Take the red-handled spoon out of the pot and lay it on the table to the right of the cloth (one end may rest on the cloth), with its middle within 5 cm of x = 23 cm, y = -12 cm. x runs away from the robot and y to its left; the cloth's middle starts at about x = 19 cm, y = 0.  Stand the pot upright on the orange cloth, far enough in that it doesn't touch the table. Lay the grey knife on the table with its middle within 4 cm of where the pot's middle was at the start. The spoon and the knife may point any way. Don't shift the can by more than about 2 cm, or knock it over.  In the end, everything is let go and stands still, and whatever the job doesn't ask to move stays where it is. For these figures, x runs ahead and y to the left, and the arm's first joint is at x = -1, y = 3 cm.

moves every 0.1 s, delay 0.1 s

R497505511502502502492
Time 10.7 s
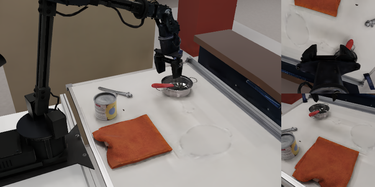C533 R516593427514599490440516578056

R495510524504503502492
R494515529504503504495
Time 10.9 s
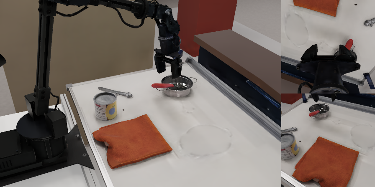C533 R516594429512599491441515580051

R492517531503502504500
R494514527503501502500
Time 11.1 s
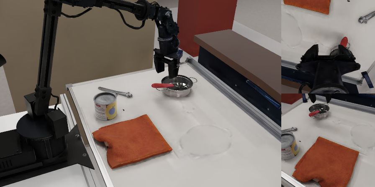C533 R515596434509599493443511581049

R495513521503501502500
R496511518503502502500
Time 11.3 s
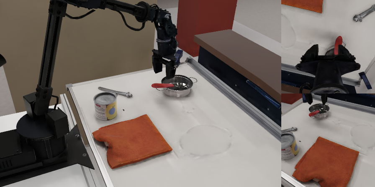C533 R513599437506600494443509582049

R498509515502502501500
R498508513502501501500
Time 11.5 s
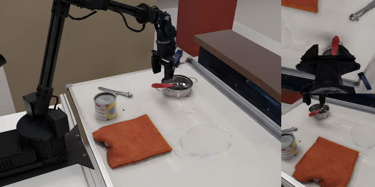C533 R513601439504600495445507583049

R498506511
R499506509503501501500
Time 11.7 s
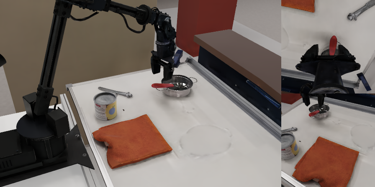C533 R512602441503600495445506583049

R499507509504502501500
R500508508503502500500
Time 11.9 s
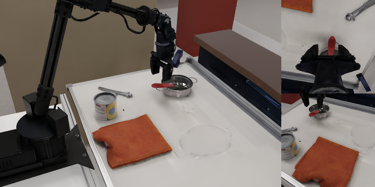C533 R511603442501600496446504584049

R500509507503502501500
R500507506
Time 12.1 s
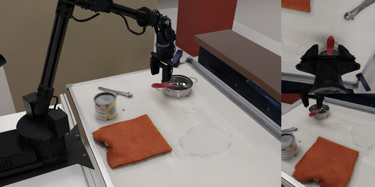C533 R511604442500600498447502585049

R501504505
R501502505
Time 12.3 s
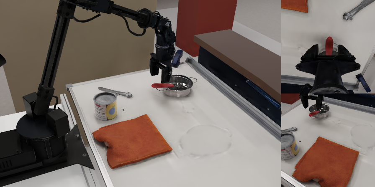C533 R511605443499600498447501585049

R501502505
R501502505
R501502505
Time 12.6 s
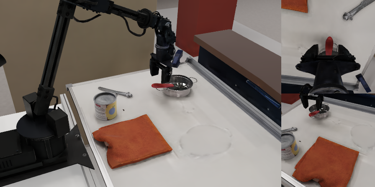C533 R511605443499600498447501585049

R500501503
R501500502
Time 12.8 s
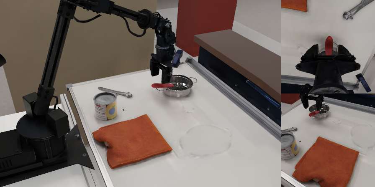C533 R511606443499600499447501585049

hold
hold
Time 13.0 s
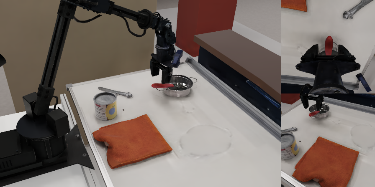C533 R511606443499600499447500585049

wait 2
R497507502
R495514502
R494518501
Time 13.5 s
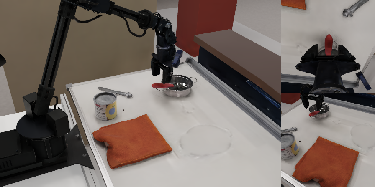C533 R512606445501600501448500585049

R495519500
R495516498
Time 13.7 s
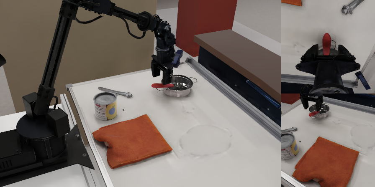C533 R512609446503600502448500585049

R496513497
R497508498499500501460
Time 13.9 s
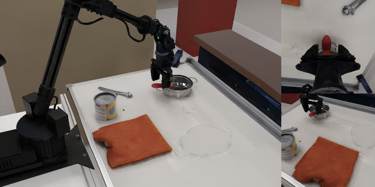C533 R512611446502600502448500585049

R496505497499500501460
R496504498499500501466
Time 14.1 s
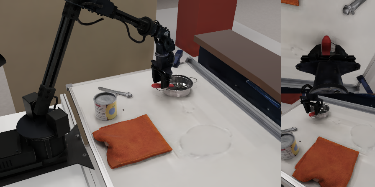C533 R512612446502600502448500585029

R496503498498500501478
R497503497498500501478
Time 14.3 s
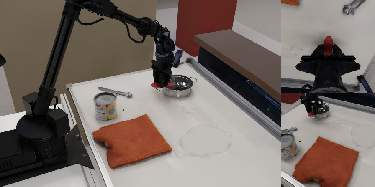C533 R512612446502600502448500585023

R496503497499499501478
R497491498
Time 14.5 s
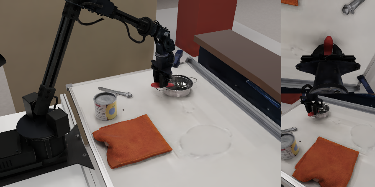C533 R512612446502600502449500586023

R498480498
R498469499
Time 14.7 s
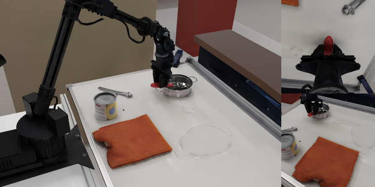C533 R511612445501600501449500586023

R501461501
R503472502
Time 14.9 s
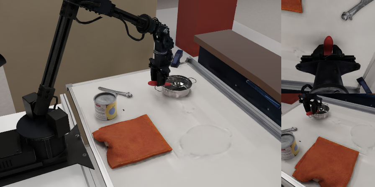C533 R509608444498600498448500586023

R505484503502500498490
R502492502
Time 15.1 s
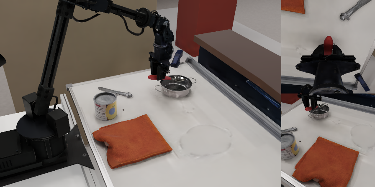C533 R510605444498600499448500586023

R502493501
R503493501
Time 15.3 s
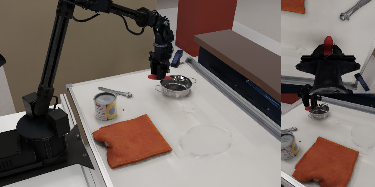C533 R510604444498600499448500586023

R503493501
R502494501
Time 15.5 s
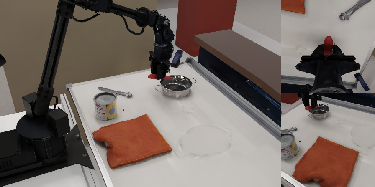C533 R510604444498600499448500586023

R501496500
R501498500
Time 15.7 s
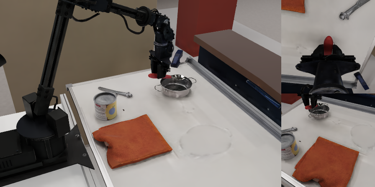C533 R510603445499600499448500586023

hold
hold
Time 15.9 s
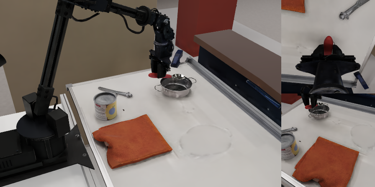C533 R510603445499600499448500586023

hold
R499498487501500498490
R498495475502500497490
R496497467502500497490
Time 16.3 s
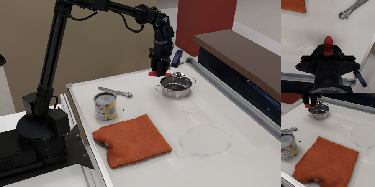C533 R510601443501600501448499585023

R498504461501501497490
R498507462501501498490
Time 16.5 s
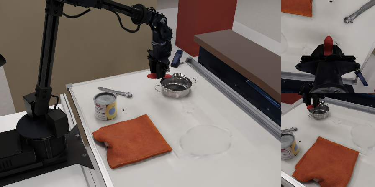C533 R509601437503600502448500585023

R497507463501501498490
R497507462502501497490
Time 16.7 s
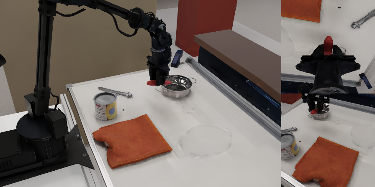C533 R509602430505600503447500585022

R497507462502501498490
R497507463502501498490
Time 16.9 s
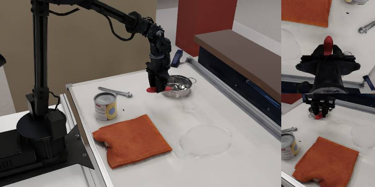C533 R508603423507600504447500585022

R496508462
R496508463501502498490
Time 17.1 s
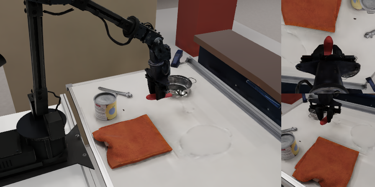C533 R508604416508600505446500584022

R496508463502502498490
R496508461502502498490
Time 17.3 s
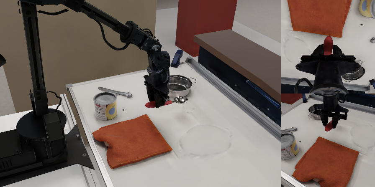C533 R507605409510599506446500584022

R496508461501503498490
R495508462501503498490
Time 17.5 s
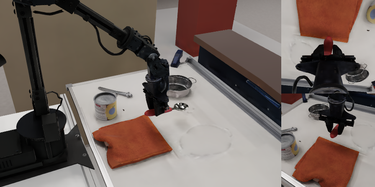C533 R507607402511599507446500584022

R495508462502502498490
R495509462502503498490
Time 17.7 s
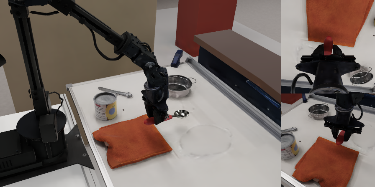C533 R506608395513599508445500584022

R494509462502503498490
R494509461502503498490
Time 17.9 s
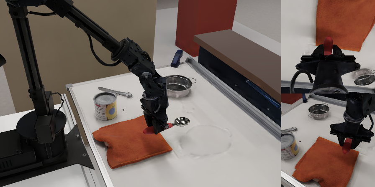C533 R506609388514598510445500584022

R494509463501503499490
R495511466501504498490
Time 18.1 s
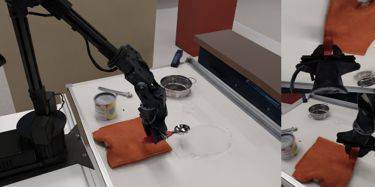C533 R505610381516598511445500584022

R495513471502503498490
R494513475501503500490
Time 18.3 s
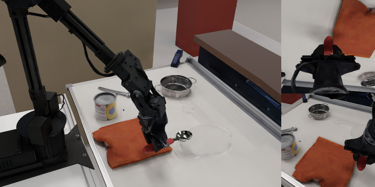C533 R506610375521597512445502584022

R494512484501503501490
R494513489
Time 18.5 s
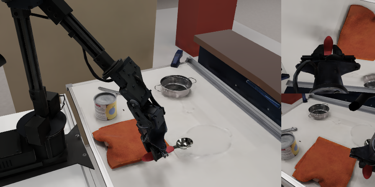C533 R505612370522597512446502584022

R495514491
R495514492501502501490
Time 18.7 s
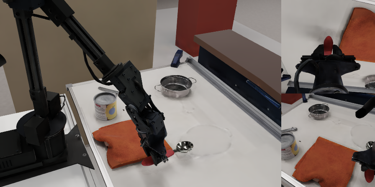C533 R505613368522597512446502584022

R495513494
R494511494
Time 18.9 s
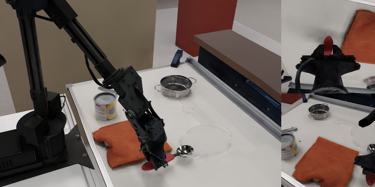C533 R505615367523597512447502584022

R495512496
R495513498
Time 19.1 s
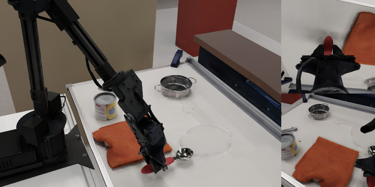C533 R505616366523596512447502585022

R495513500
R494510500
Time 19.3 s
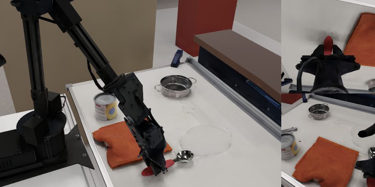C533 R505618366523596513447502585022

R496507499501501501519
R495506500501500501519
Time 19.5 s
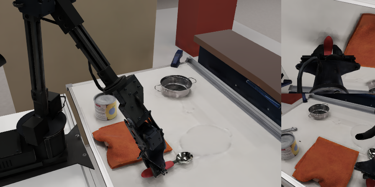C533 R505619366523596513447501585023

R495505500500501501515
R495506500
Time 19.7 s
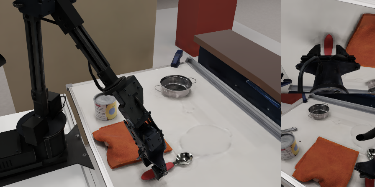C533 R505619366524596513446502584039

R495506500
R497504500
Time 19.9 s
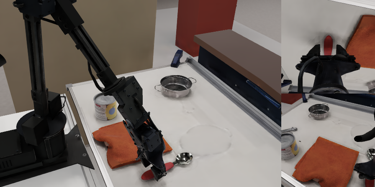C533 R505619366523596513447501585039

R498502500
R498501500
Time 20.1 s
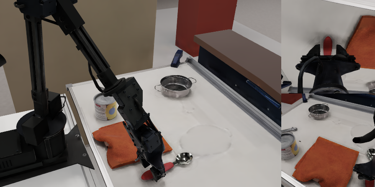C533 R504620366523597513447501585039

hold
hold
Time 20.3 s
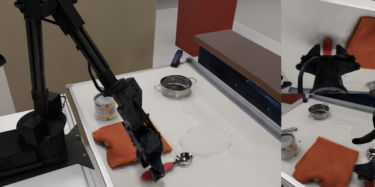C533 R504620366523597513447501585039

hold
R501488502
R501476503
R504468518498498501500
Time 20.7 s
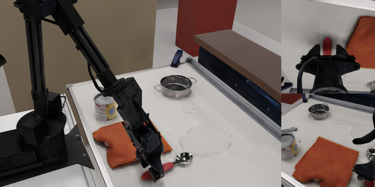C533 R503619366521597513449499586039

R509465531496498500500
R509476541497496499500
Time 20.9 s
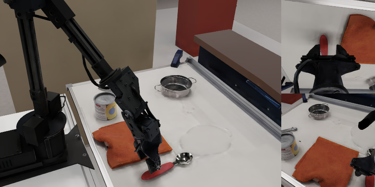C533 R502615367519597513452498588039

R511484540497495498500
R509490536497495499500
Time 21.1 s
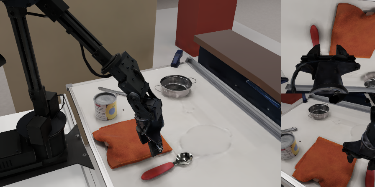C533 R503611377517598511451499587039

R509491537498496499500
R509492539498497500500
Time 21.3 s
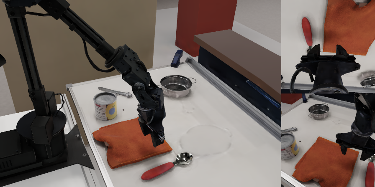C533 R505610383517598509450500587039

R508494537498496500500
R509495537498496500500
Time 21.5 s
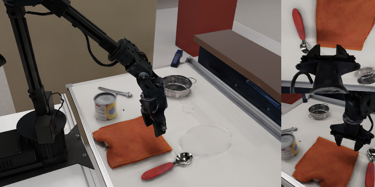C533 R506608390517598508450501587039

R507497539497497501500
R507496538497496501500
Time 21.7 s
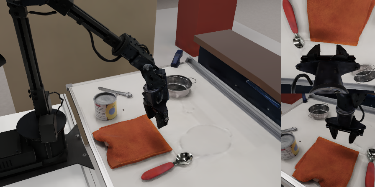C533 R507608395517598507450502587039

R506497538498496501500
R507497538498497501500
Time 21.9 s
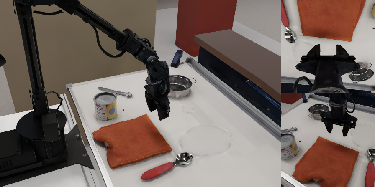C533 R509607404516599506449503586039

R506497537497497501500
R506497538497497501500
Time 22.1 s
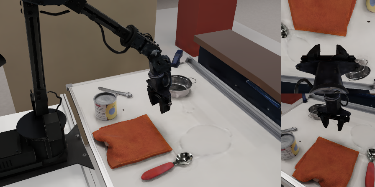C533 R510607411514599505449503586039

R506497539497497501500
R506498537498497501500
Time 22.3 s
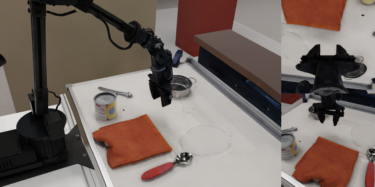C533 R511607418513599503448504585039

R505498537498498501500
R506497538497498501500
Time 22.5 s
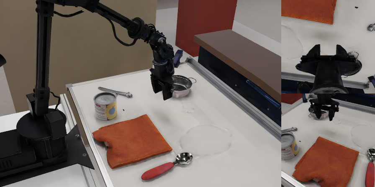C533 R512607424512599502447504585039

R506498537497498500500
R505498537497498500500
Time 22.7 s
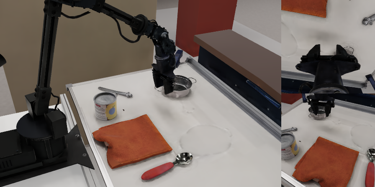C533 R514606431511599501447505585039

R505498538497498501500
R506497537
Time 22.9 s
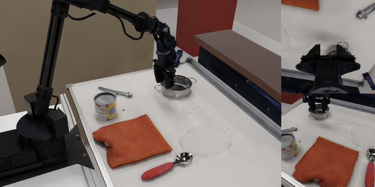C533 R515606438510599499447506584039

R505499537498498500500
R505499534497499501500
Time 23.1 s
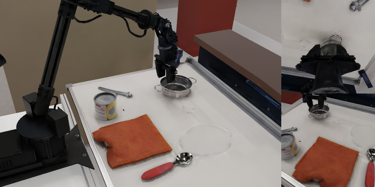C533 R516606445509600499446506584039

R504499531497499501500
R503501525
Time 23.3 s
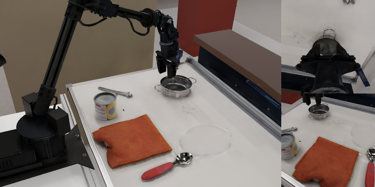C533 R517606451508600497446507584039

R503502520498499500500
R502502516
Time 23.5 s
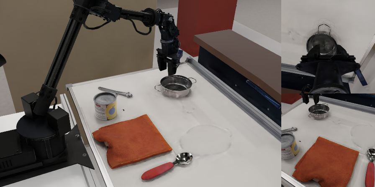C533 R518606456507600496445507583039

R502501513
R500500511498499500500
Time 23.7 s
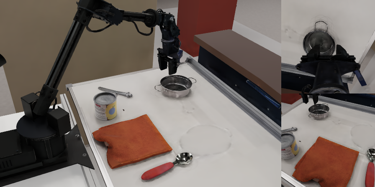C533 R518607458507600496445507583039

R500501507
R500503506
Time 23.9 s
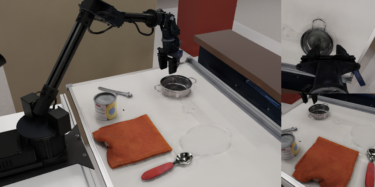C533 R519607460506600495445508583039

R500504505498500500500
R501503505498500500500
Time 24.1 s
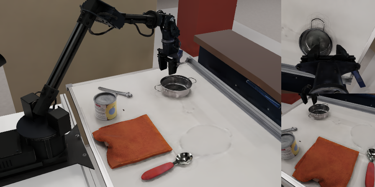C533 R519609461506600494444508583039

R500503505
R500500503
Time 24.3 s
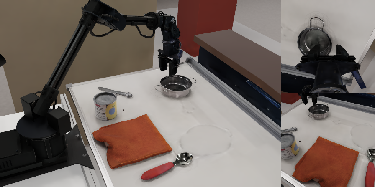C533 R519610461505600493444508583039

R499498502
R499496502
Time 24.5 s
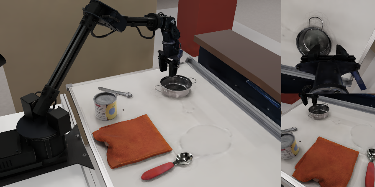C533 R519611462505600493444508583039

R499497502
R500496501
R500496501
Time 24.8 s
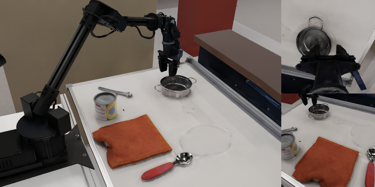C533 R519611462505600493444508583039

R499497502
R500498501
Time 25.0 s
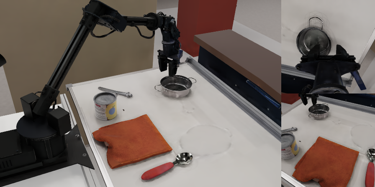C533 R519610462505600493444509582039

hold
hold
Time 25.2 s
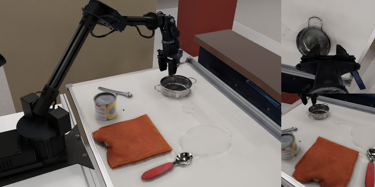C533 R519610462505600493444509582039

hold
R500508499
R501517498
R500522498
R500524498
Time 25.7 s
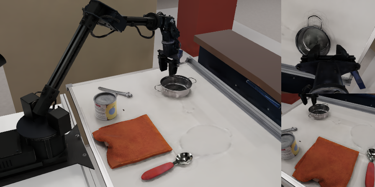C533 R519611463507600494444509582039

R500521497
R500518497
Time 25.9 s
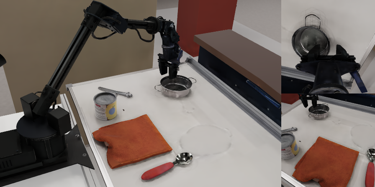C533 R519615463507600494444509582039

R500511498499500500460
R499508497499500501460
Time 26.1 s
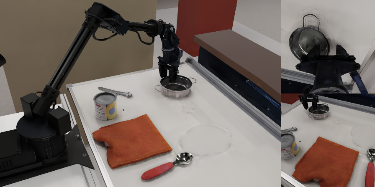C533 R519617463507600493444509582032

R499505498499500501475
R499505498499500500495
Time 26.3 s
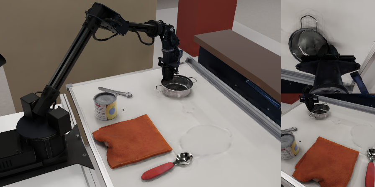C533 R519617463507600493444510583005

R499505498
R499505498
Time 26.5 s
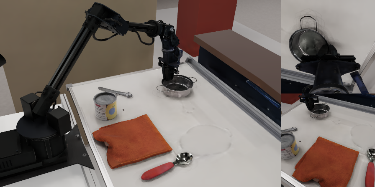C533 R520617463507599493444510582005

R500504498
R499495498
R500484499
R499474499
R500466500
R501473503
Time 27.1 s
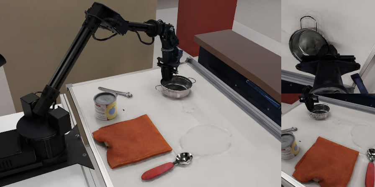C533 R519617461505599490444511582005

R502482503
R502488503
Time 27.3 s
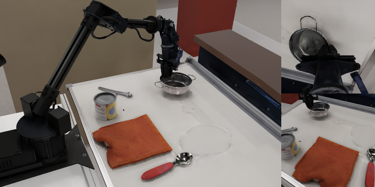C533 R518613461504599489445511582005

R503489502
R503489502
R502490502
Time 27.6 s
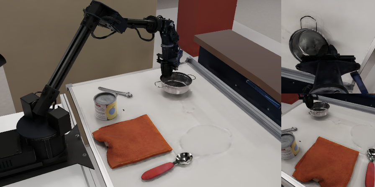C533 R518613461504599489445511583005

R502491502
R502494501
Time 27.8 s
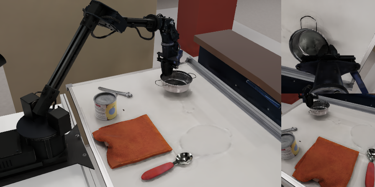C533 R518612461505599490445511583005

R500497500
hold
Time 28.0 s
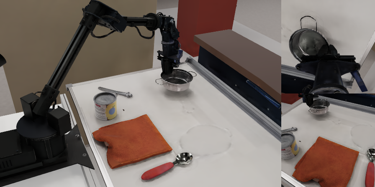C533 R518611461505599490445511583005

hold
hold
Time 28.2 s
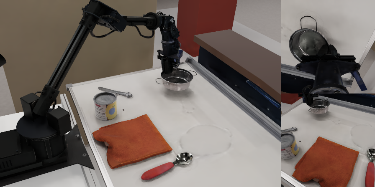C533 R519610462506599491445511583005

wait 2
R495501487500506501496
R489501474500512501496
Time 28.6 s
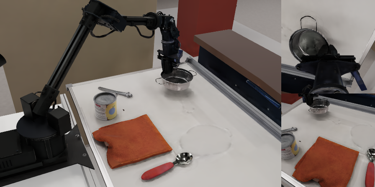C533 R519610462506599491445511583005

R486499468500513500496
R488498465500512499496
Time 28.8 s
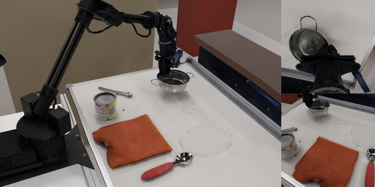C533 R516610458505599490449511585005

R489498467501511499496
R487499467501511500496
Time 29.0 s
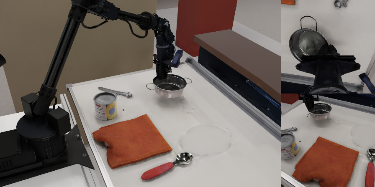C533 R513609450504599489457511589005

R487499465501512499496
R487499466500511499496
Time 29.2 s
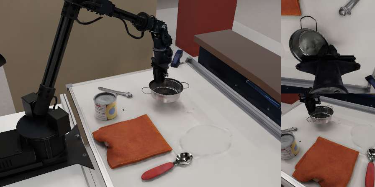C533 R510609443503599489463511592005

R488498465500512500496
R487500465501512500496
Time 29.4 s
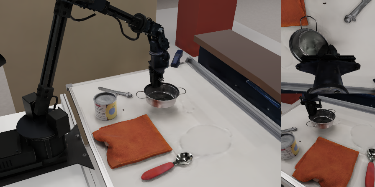C533 R507609437502599489469511595005

R488500465501512499496
R488500465500512499496
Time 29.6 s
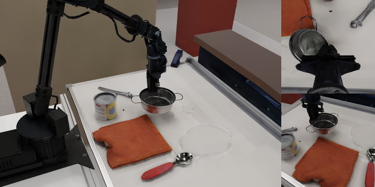C533 R505609430502599489476511596005

R487500466500512499496
R488501467501511500496
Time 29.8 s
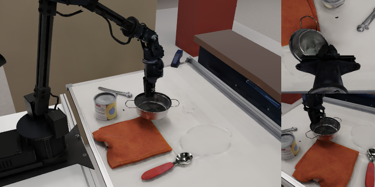C533 R503609425501599489481511598005

R489502469501512500496
R490504472500512499496
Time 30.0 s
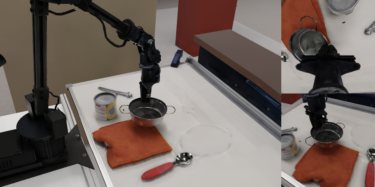C533 R500609417500599489490511599005

R490505477500511499496
R494504486501507500496
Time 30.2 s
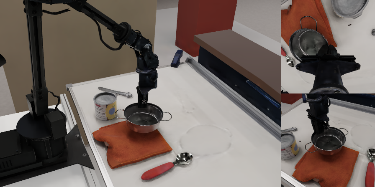C533 R498610412499599489497511599005

R496506489501506500496
R498508490500506499496
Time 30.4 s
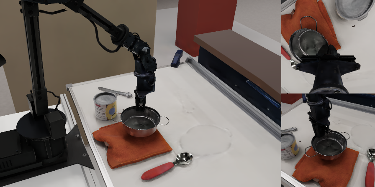C533 R497610410499599489500511599005

R496509490500506500496
R497508492500505500496
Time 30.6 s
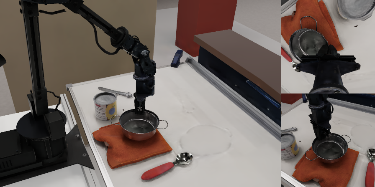C533 R496612408499599489503511599005

R497507493500505500496
R498507495500504500496
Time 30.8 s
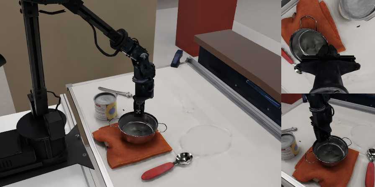C533 R496613407499599489506511599005

R499509497
R499510498
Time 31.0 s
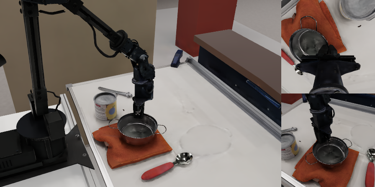C533 R496613406500599490507510599005

R498508498
R498507498499502501526
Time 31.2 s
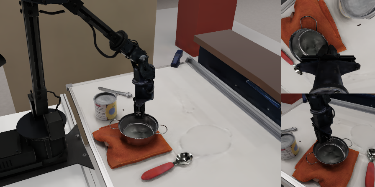C533 R496613406501600490507509599005

R497506498499502501526
R497506498499502501519
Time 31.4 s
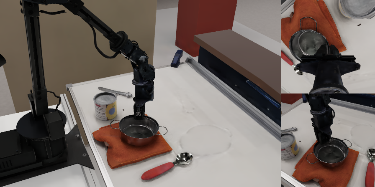C533 R496614406501600490508509599019

R498505498
R498504498
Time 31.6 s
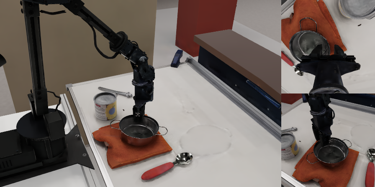C533 R496614406501600490509510599029

R498504499
R499502499
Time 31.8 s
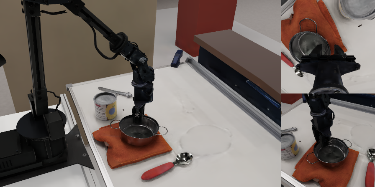C533 R496615406500600490509510599030

hold
hold
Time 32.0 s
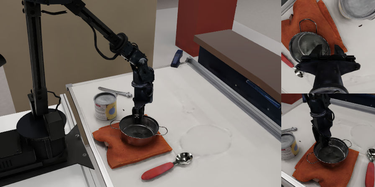C533 R496615406500599490510510599030

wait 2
R499489501
R500477502
R496470516502502500514
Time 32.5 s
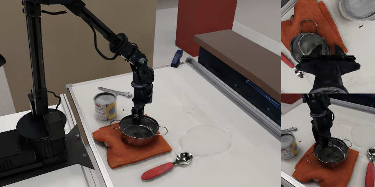C533 R495615405498599489510511599030

R493465529504504498514
R491473538504503497508
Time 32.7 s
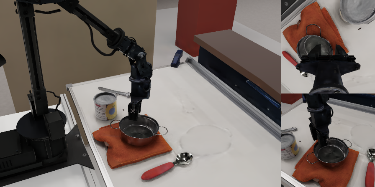C533 R493611405496599487512513598036

R489481541504502497500
R489488536503501499500
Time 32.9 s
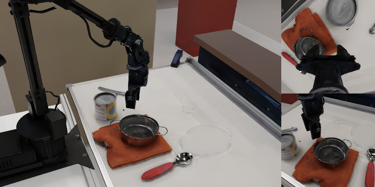C533 R491606413498599489517511598043

R488491536503501499500
R487493537503502499500
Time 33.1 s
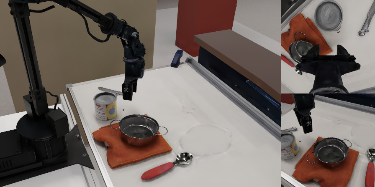C533 R490604420500600491519509598043

R487495535502501500500
R487497535502502501500
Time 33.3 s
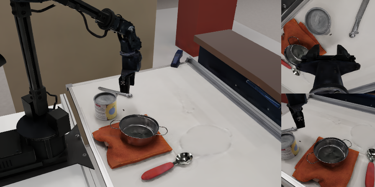C533 R488602426501600493522507597043

R486499537502502501500
R486499534502501501500
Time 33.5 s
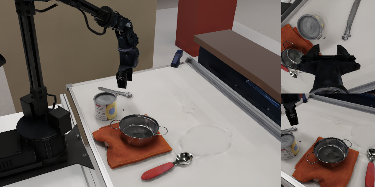C533 R486602432501600494524506597043

R486505531502502501500
R488511528502503500500
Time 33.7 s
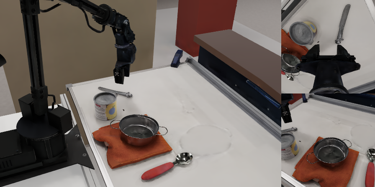C533 R484603437501600494525505597043

R490511525
R493512518502501501500
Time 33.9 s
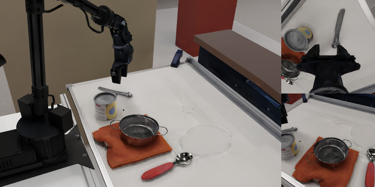C533 R481606442500600493529506596043

R496513512503503500500
R497511509503503500500
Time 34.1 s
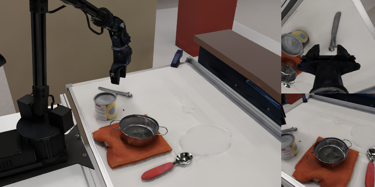C533 R481608445500600495530505595043

R496509506
R496506505
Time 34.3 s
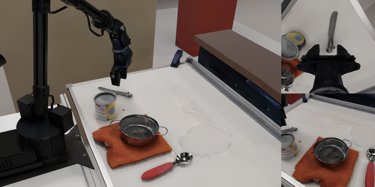C533 R481610446501600497532503595043

R497505504501502501500
R498505504502503500500
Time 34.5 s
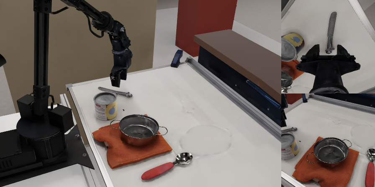C533 R481611447501600497532503595043

R498506504502502500500
R497507503502502501500
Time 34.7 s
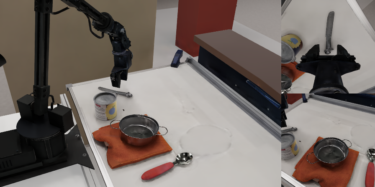C533 R481612448502600499534501594043

R496507502
R497503501
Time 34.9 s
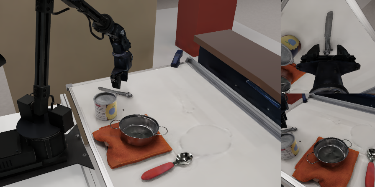C533 R481614448502600500535500594043

R497501501
R497500502
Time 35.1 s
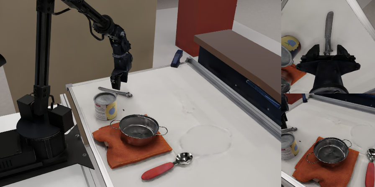C533 R481614448501600499535500594043

R497500502
R497500502
hold
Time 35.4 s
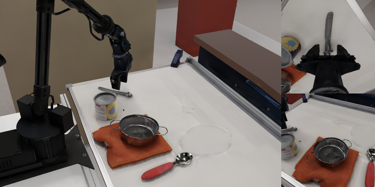C533 R481614448501600500536500593043

hold
hold
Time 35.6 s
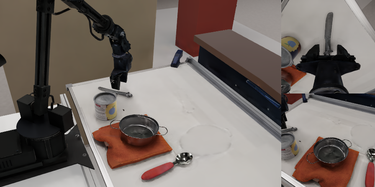C533 R481614448501600500536500593043

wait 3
R500507499
R500515498
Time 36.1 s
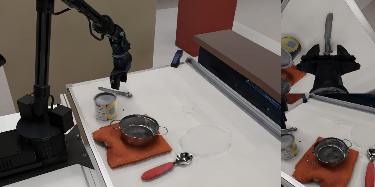C533 R481614449501600500536499593043

R500518498
R500516498
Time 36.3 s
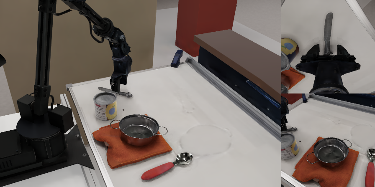C533 R481618449501600501536499593043

R500513499
R500510499
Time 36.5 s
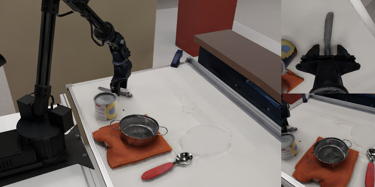C533 R481621449501600500536499593043

R500505499500501500460
R500502500500500500460
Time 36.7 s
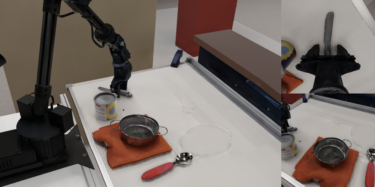C533 R481622449501600500536499593037

R500503499500500500470
R501502499500500500484
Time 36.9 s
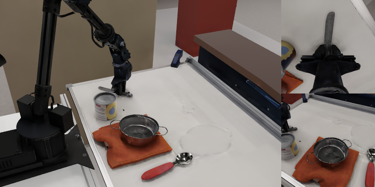C533 R481622449501600501536499593017

R500503499500500500484
R500502499500500500484
R500491499
R500480499
R499469499
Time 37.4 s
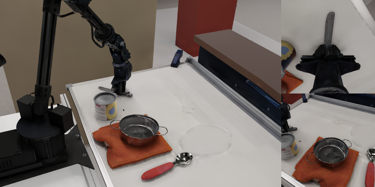C533 R480621448501600500536500593017

R501460501
R502471503
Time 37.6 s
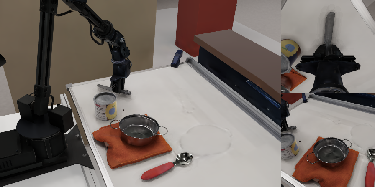C533 R479617447499600498536502593017

R502485502
R503491503
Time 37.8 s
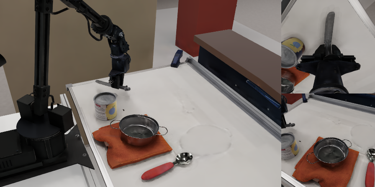C533 R479614446499600498536503593017

R502492503
R503492503
R503491503
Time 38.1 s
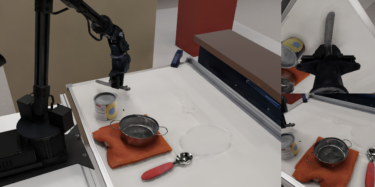C533 R479614446499600498536503593017

R502493502
R501496501
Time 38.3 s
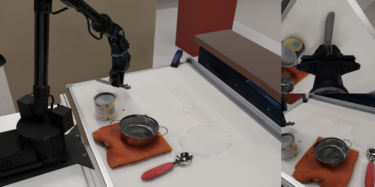C533 R479613447499600499536502593017

hold
hold
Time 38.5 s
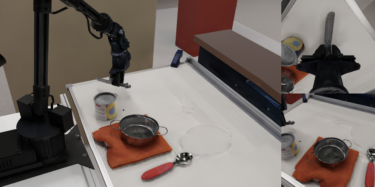C533 R480612447500600499536501593017

hold
R514500501
R527501502
R536504502
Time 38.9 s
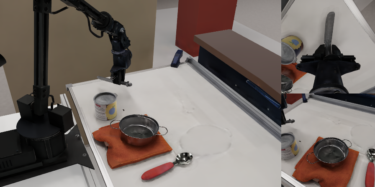C533 R482610448501600501535499594017

R539507499
R536508499
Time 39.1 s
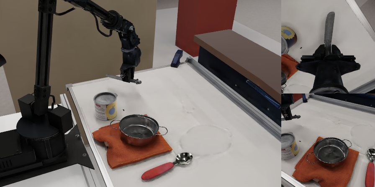C533 R489610449501600501535498594017

R536508499
R536508499
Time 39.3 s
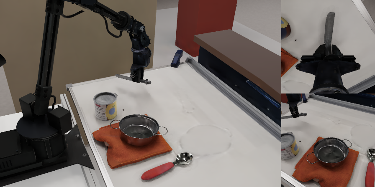C533 R497610450501600501535498594017

R536508500
R536508500
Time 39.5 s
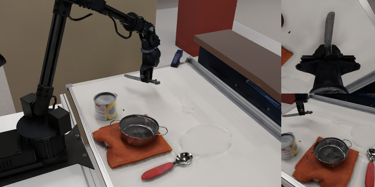C533 R504611450502600501535499594017

R537509500
R535509499
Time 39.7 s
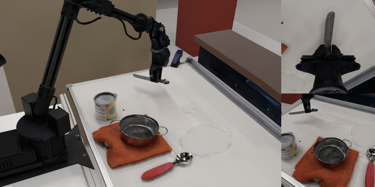C533 R511611451502600501535499594017

R533512499
R529513499
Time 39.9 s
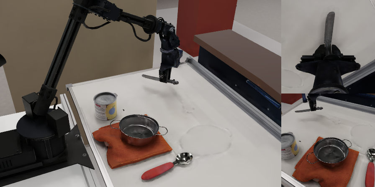C533 R518611451502600501536499593017

R524513499
R515511499
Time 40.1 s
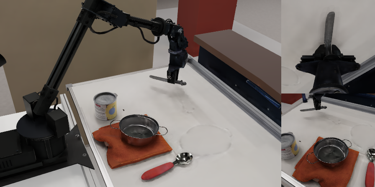C533 R523612451502600501536499593017

R510513499
R508515498
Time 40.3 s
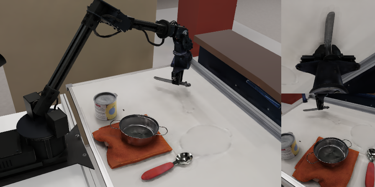C533 R526614452502600501536499593017

R508515499
R507513498
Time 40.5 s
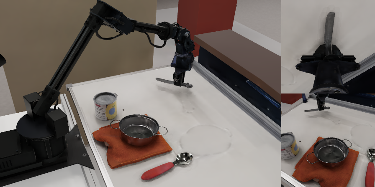C533 R528615452502600501536499593017

R506511498
R502512498
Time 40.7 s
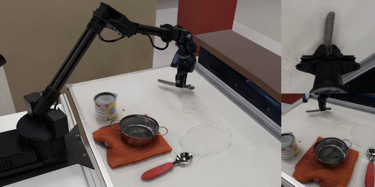C533 R529616452502600501536499593017

R501513498
R500514498
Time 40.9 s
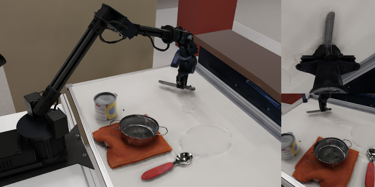C533 R530618452501600500536499593017

R500512498
R500509498499500501522
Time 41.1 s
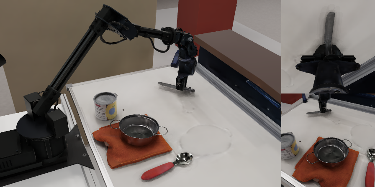C533 R530619451500600500536500593017

R500507498499500501522
R500507498499500501517
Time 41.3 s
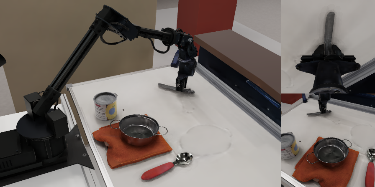C533 R529619451500600499536501593028

R500507499
R500506499
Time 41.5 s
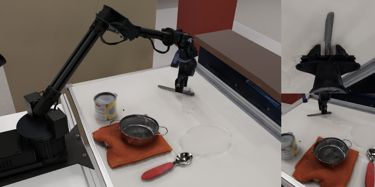C533 R529620451500600499536501593037

R500505498
R500502500
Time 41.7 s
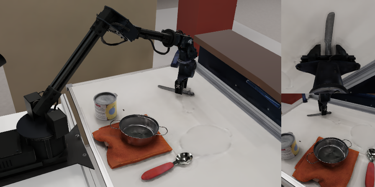C533 R529621451499600499536501593037

hold
hold
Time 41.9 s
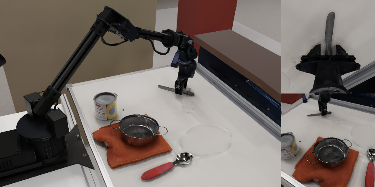C533 R529621451499600499536502593037

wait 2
R501490500
R501480500
R501468500501500499519
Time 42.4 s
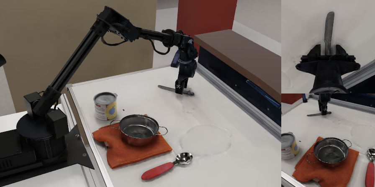C533 R530620451499600499536502593037

R500461499501501500519
R501457501501500499510
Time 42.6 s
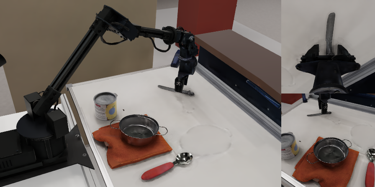C533 R529618451498600498536503593045

R501461501
R500478501
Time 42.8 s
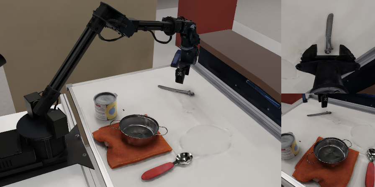C533 R530608451498600498537502593055

R500489501
R499495500
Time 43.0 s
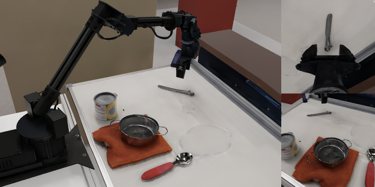C533 R530605451499600499537501593055

R499495500
R499496500
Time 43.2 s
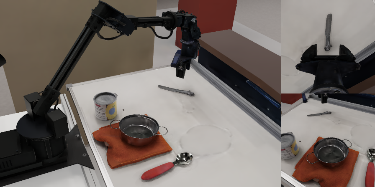C533 R530605451499600499537501593055

R500496500
R500497500
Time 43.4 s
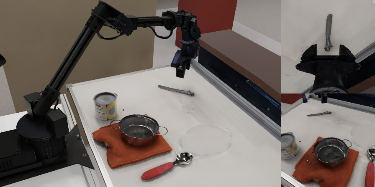C533 R530604451499600499537501593055

hold
hold
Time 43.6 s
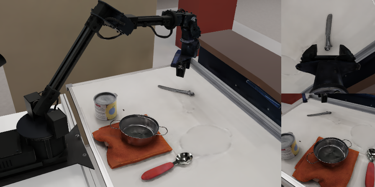C533 R530604451499600499536501593055

hold
hold
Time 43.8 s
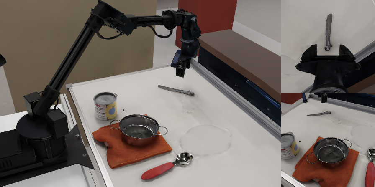C533 R530604451499600499536501593055

hold
hold
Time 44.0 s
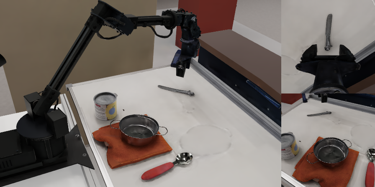C533 R530604451499600499536501593055

hold
hold
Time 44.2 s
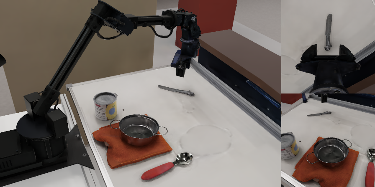C533 R530604451499600499536501593055

hold
hold
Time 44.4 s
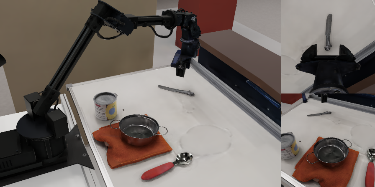C533 R530604451499600499536501593055

hold
hold
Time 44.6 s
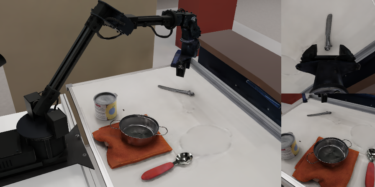C533 R530604451499600499536501593055

hold
hold
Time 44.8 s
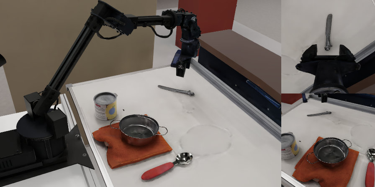C533 R530604451499600499536501593055

done
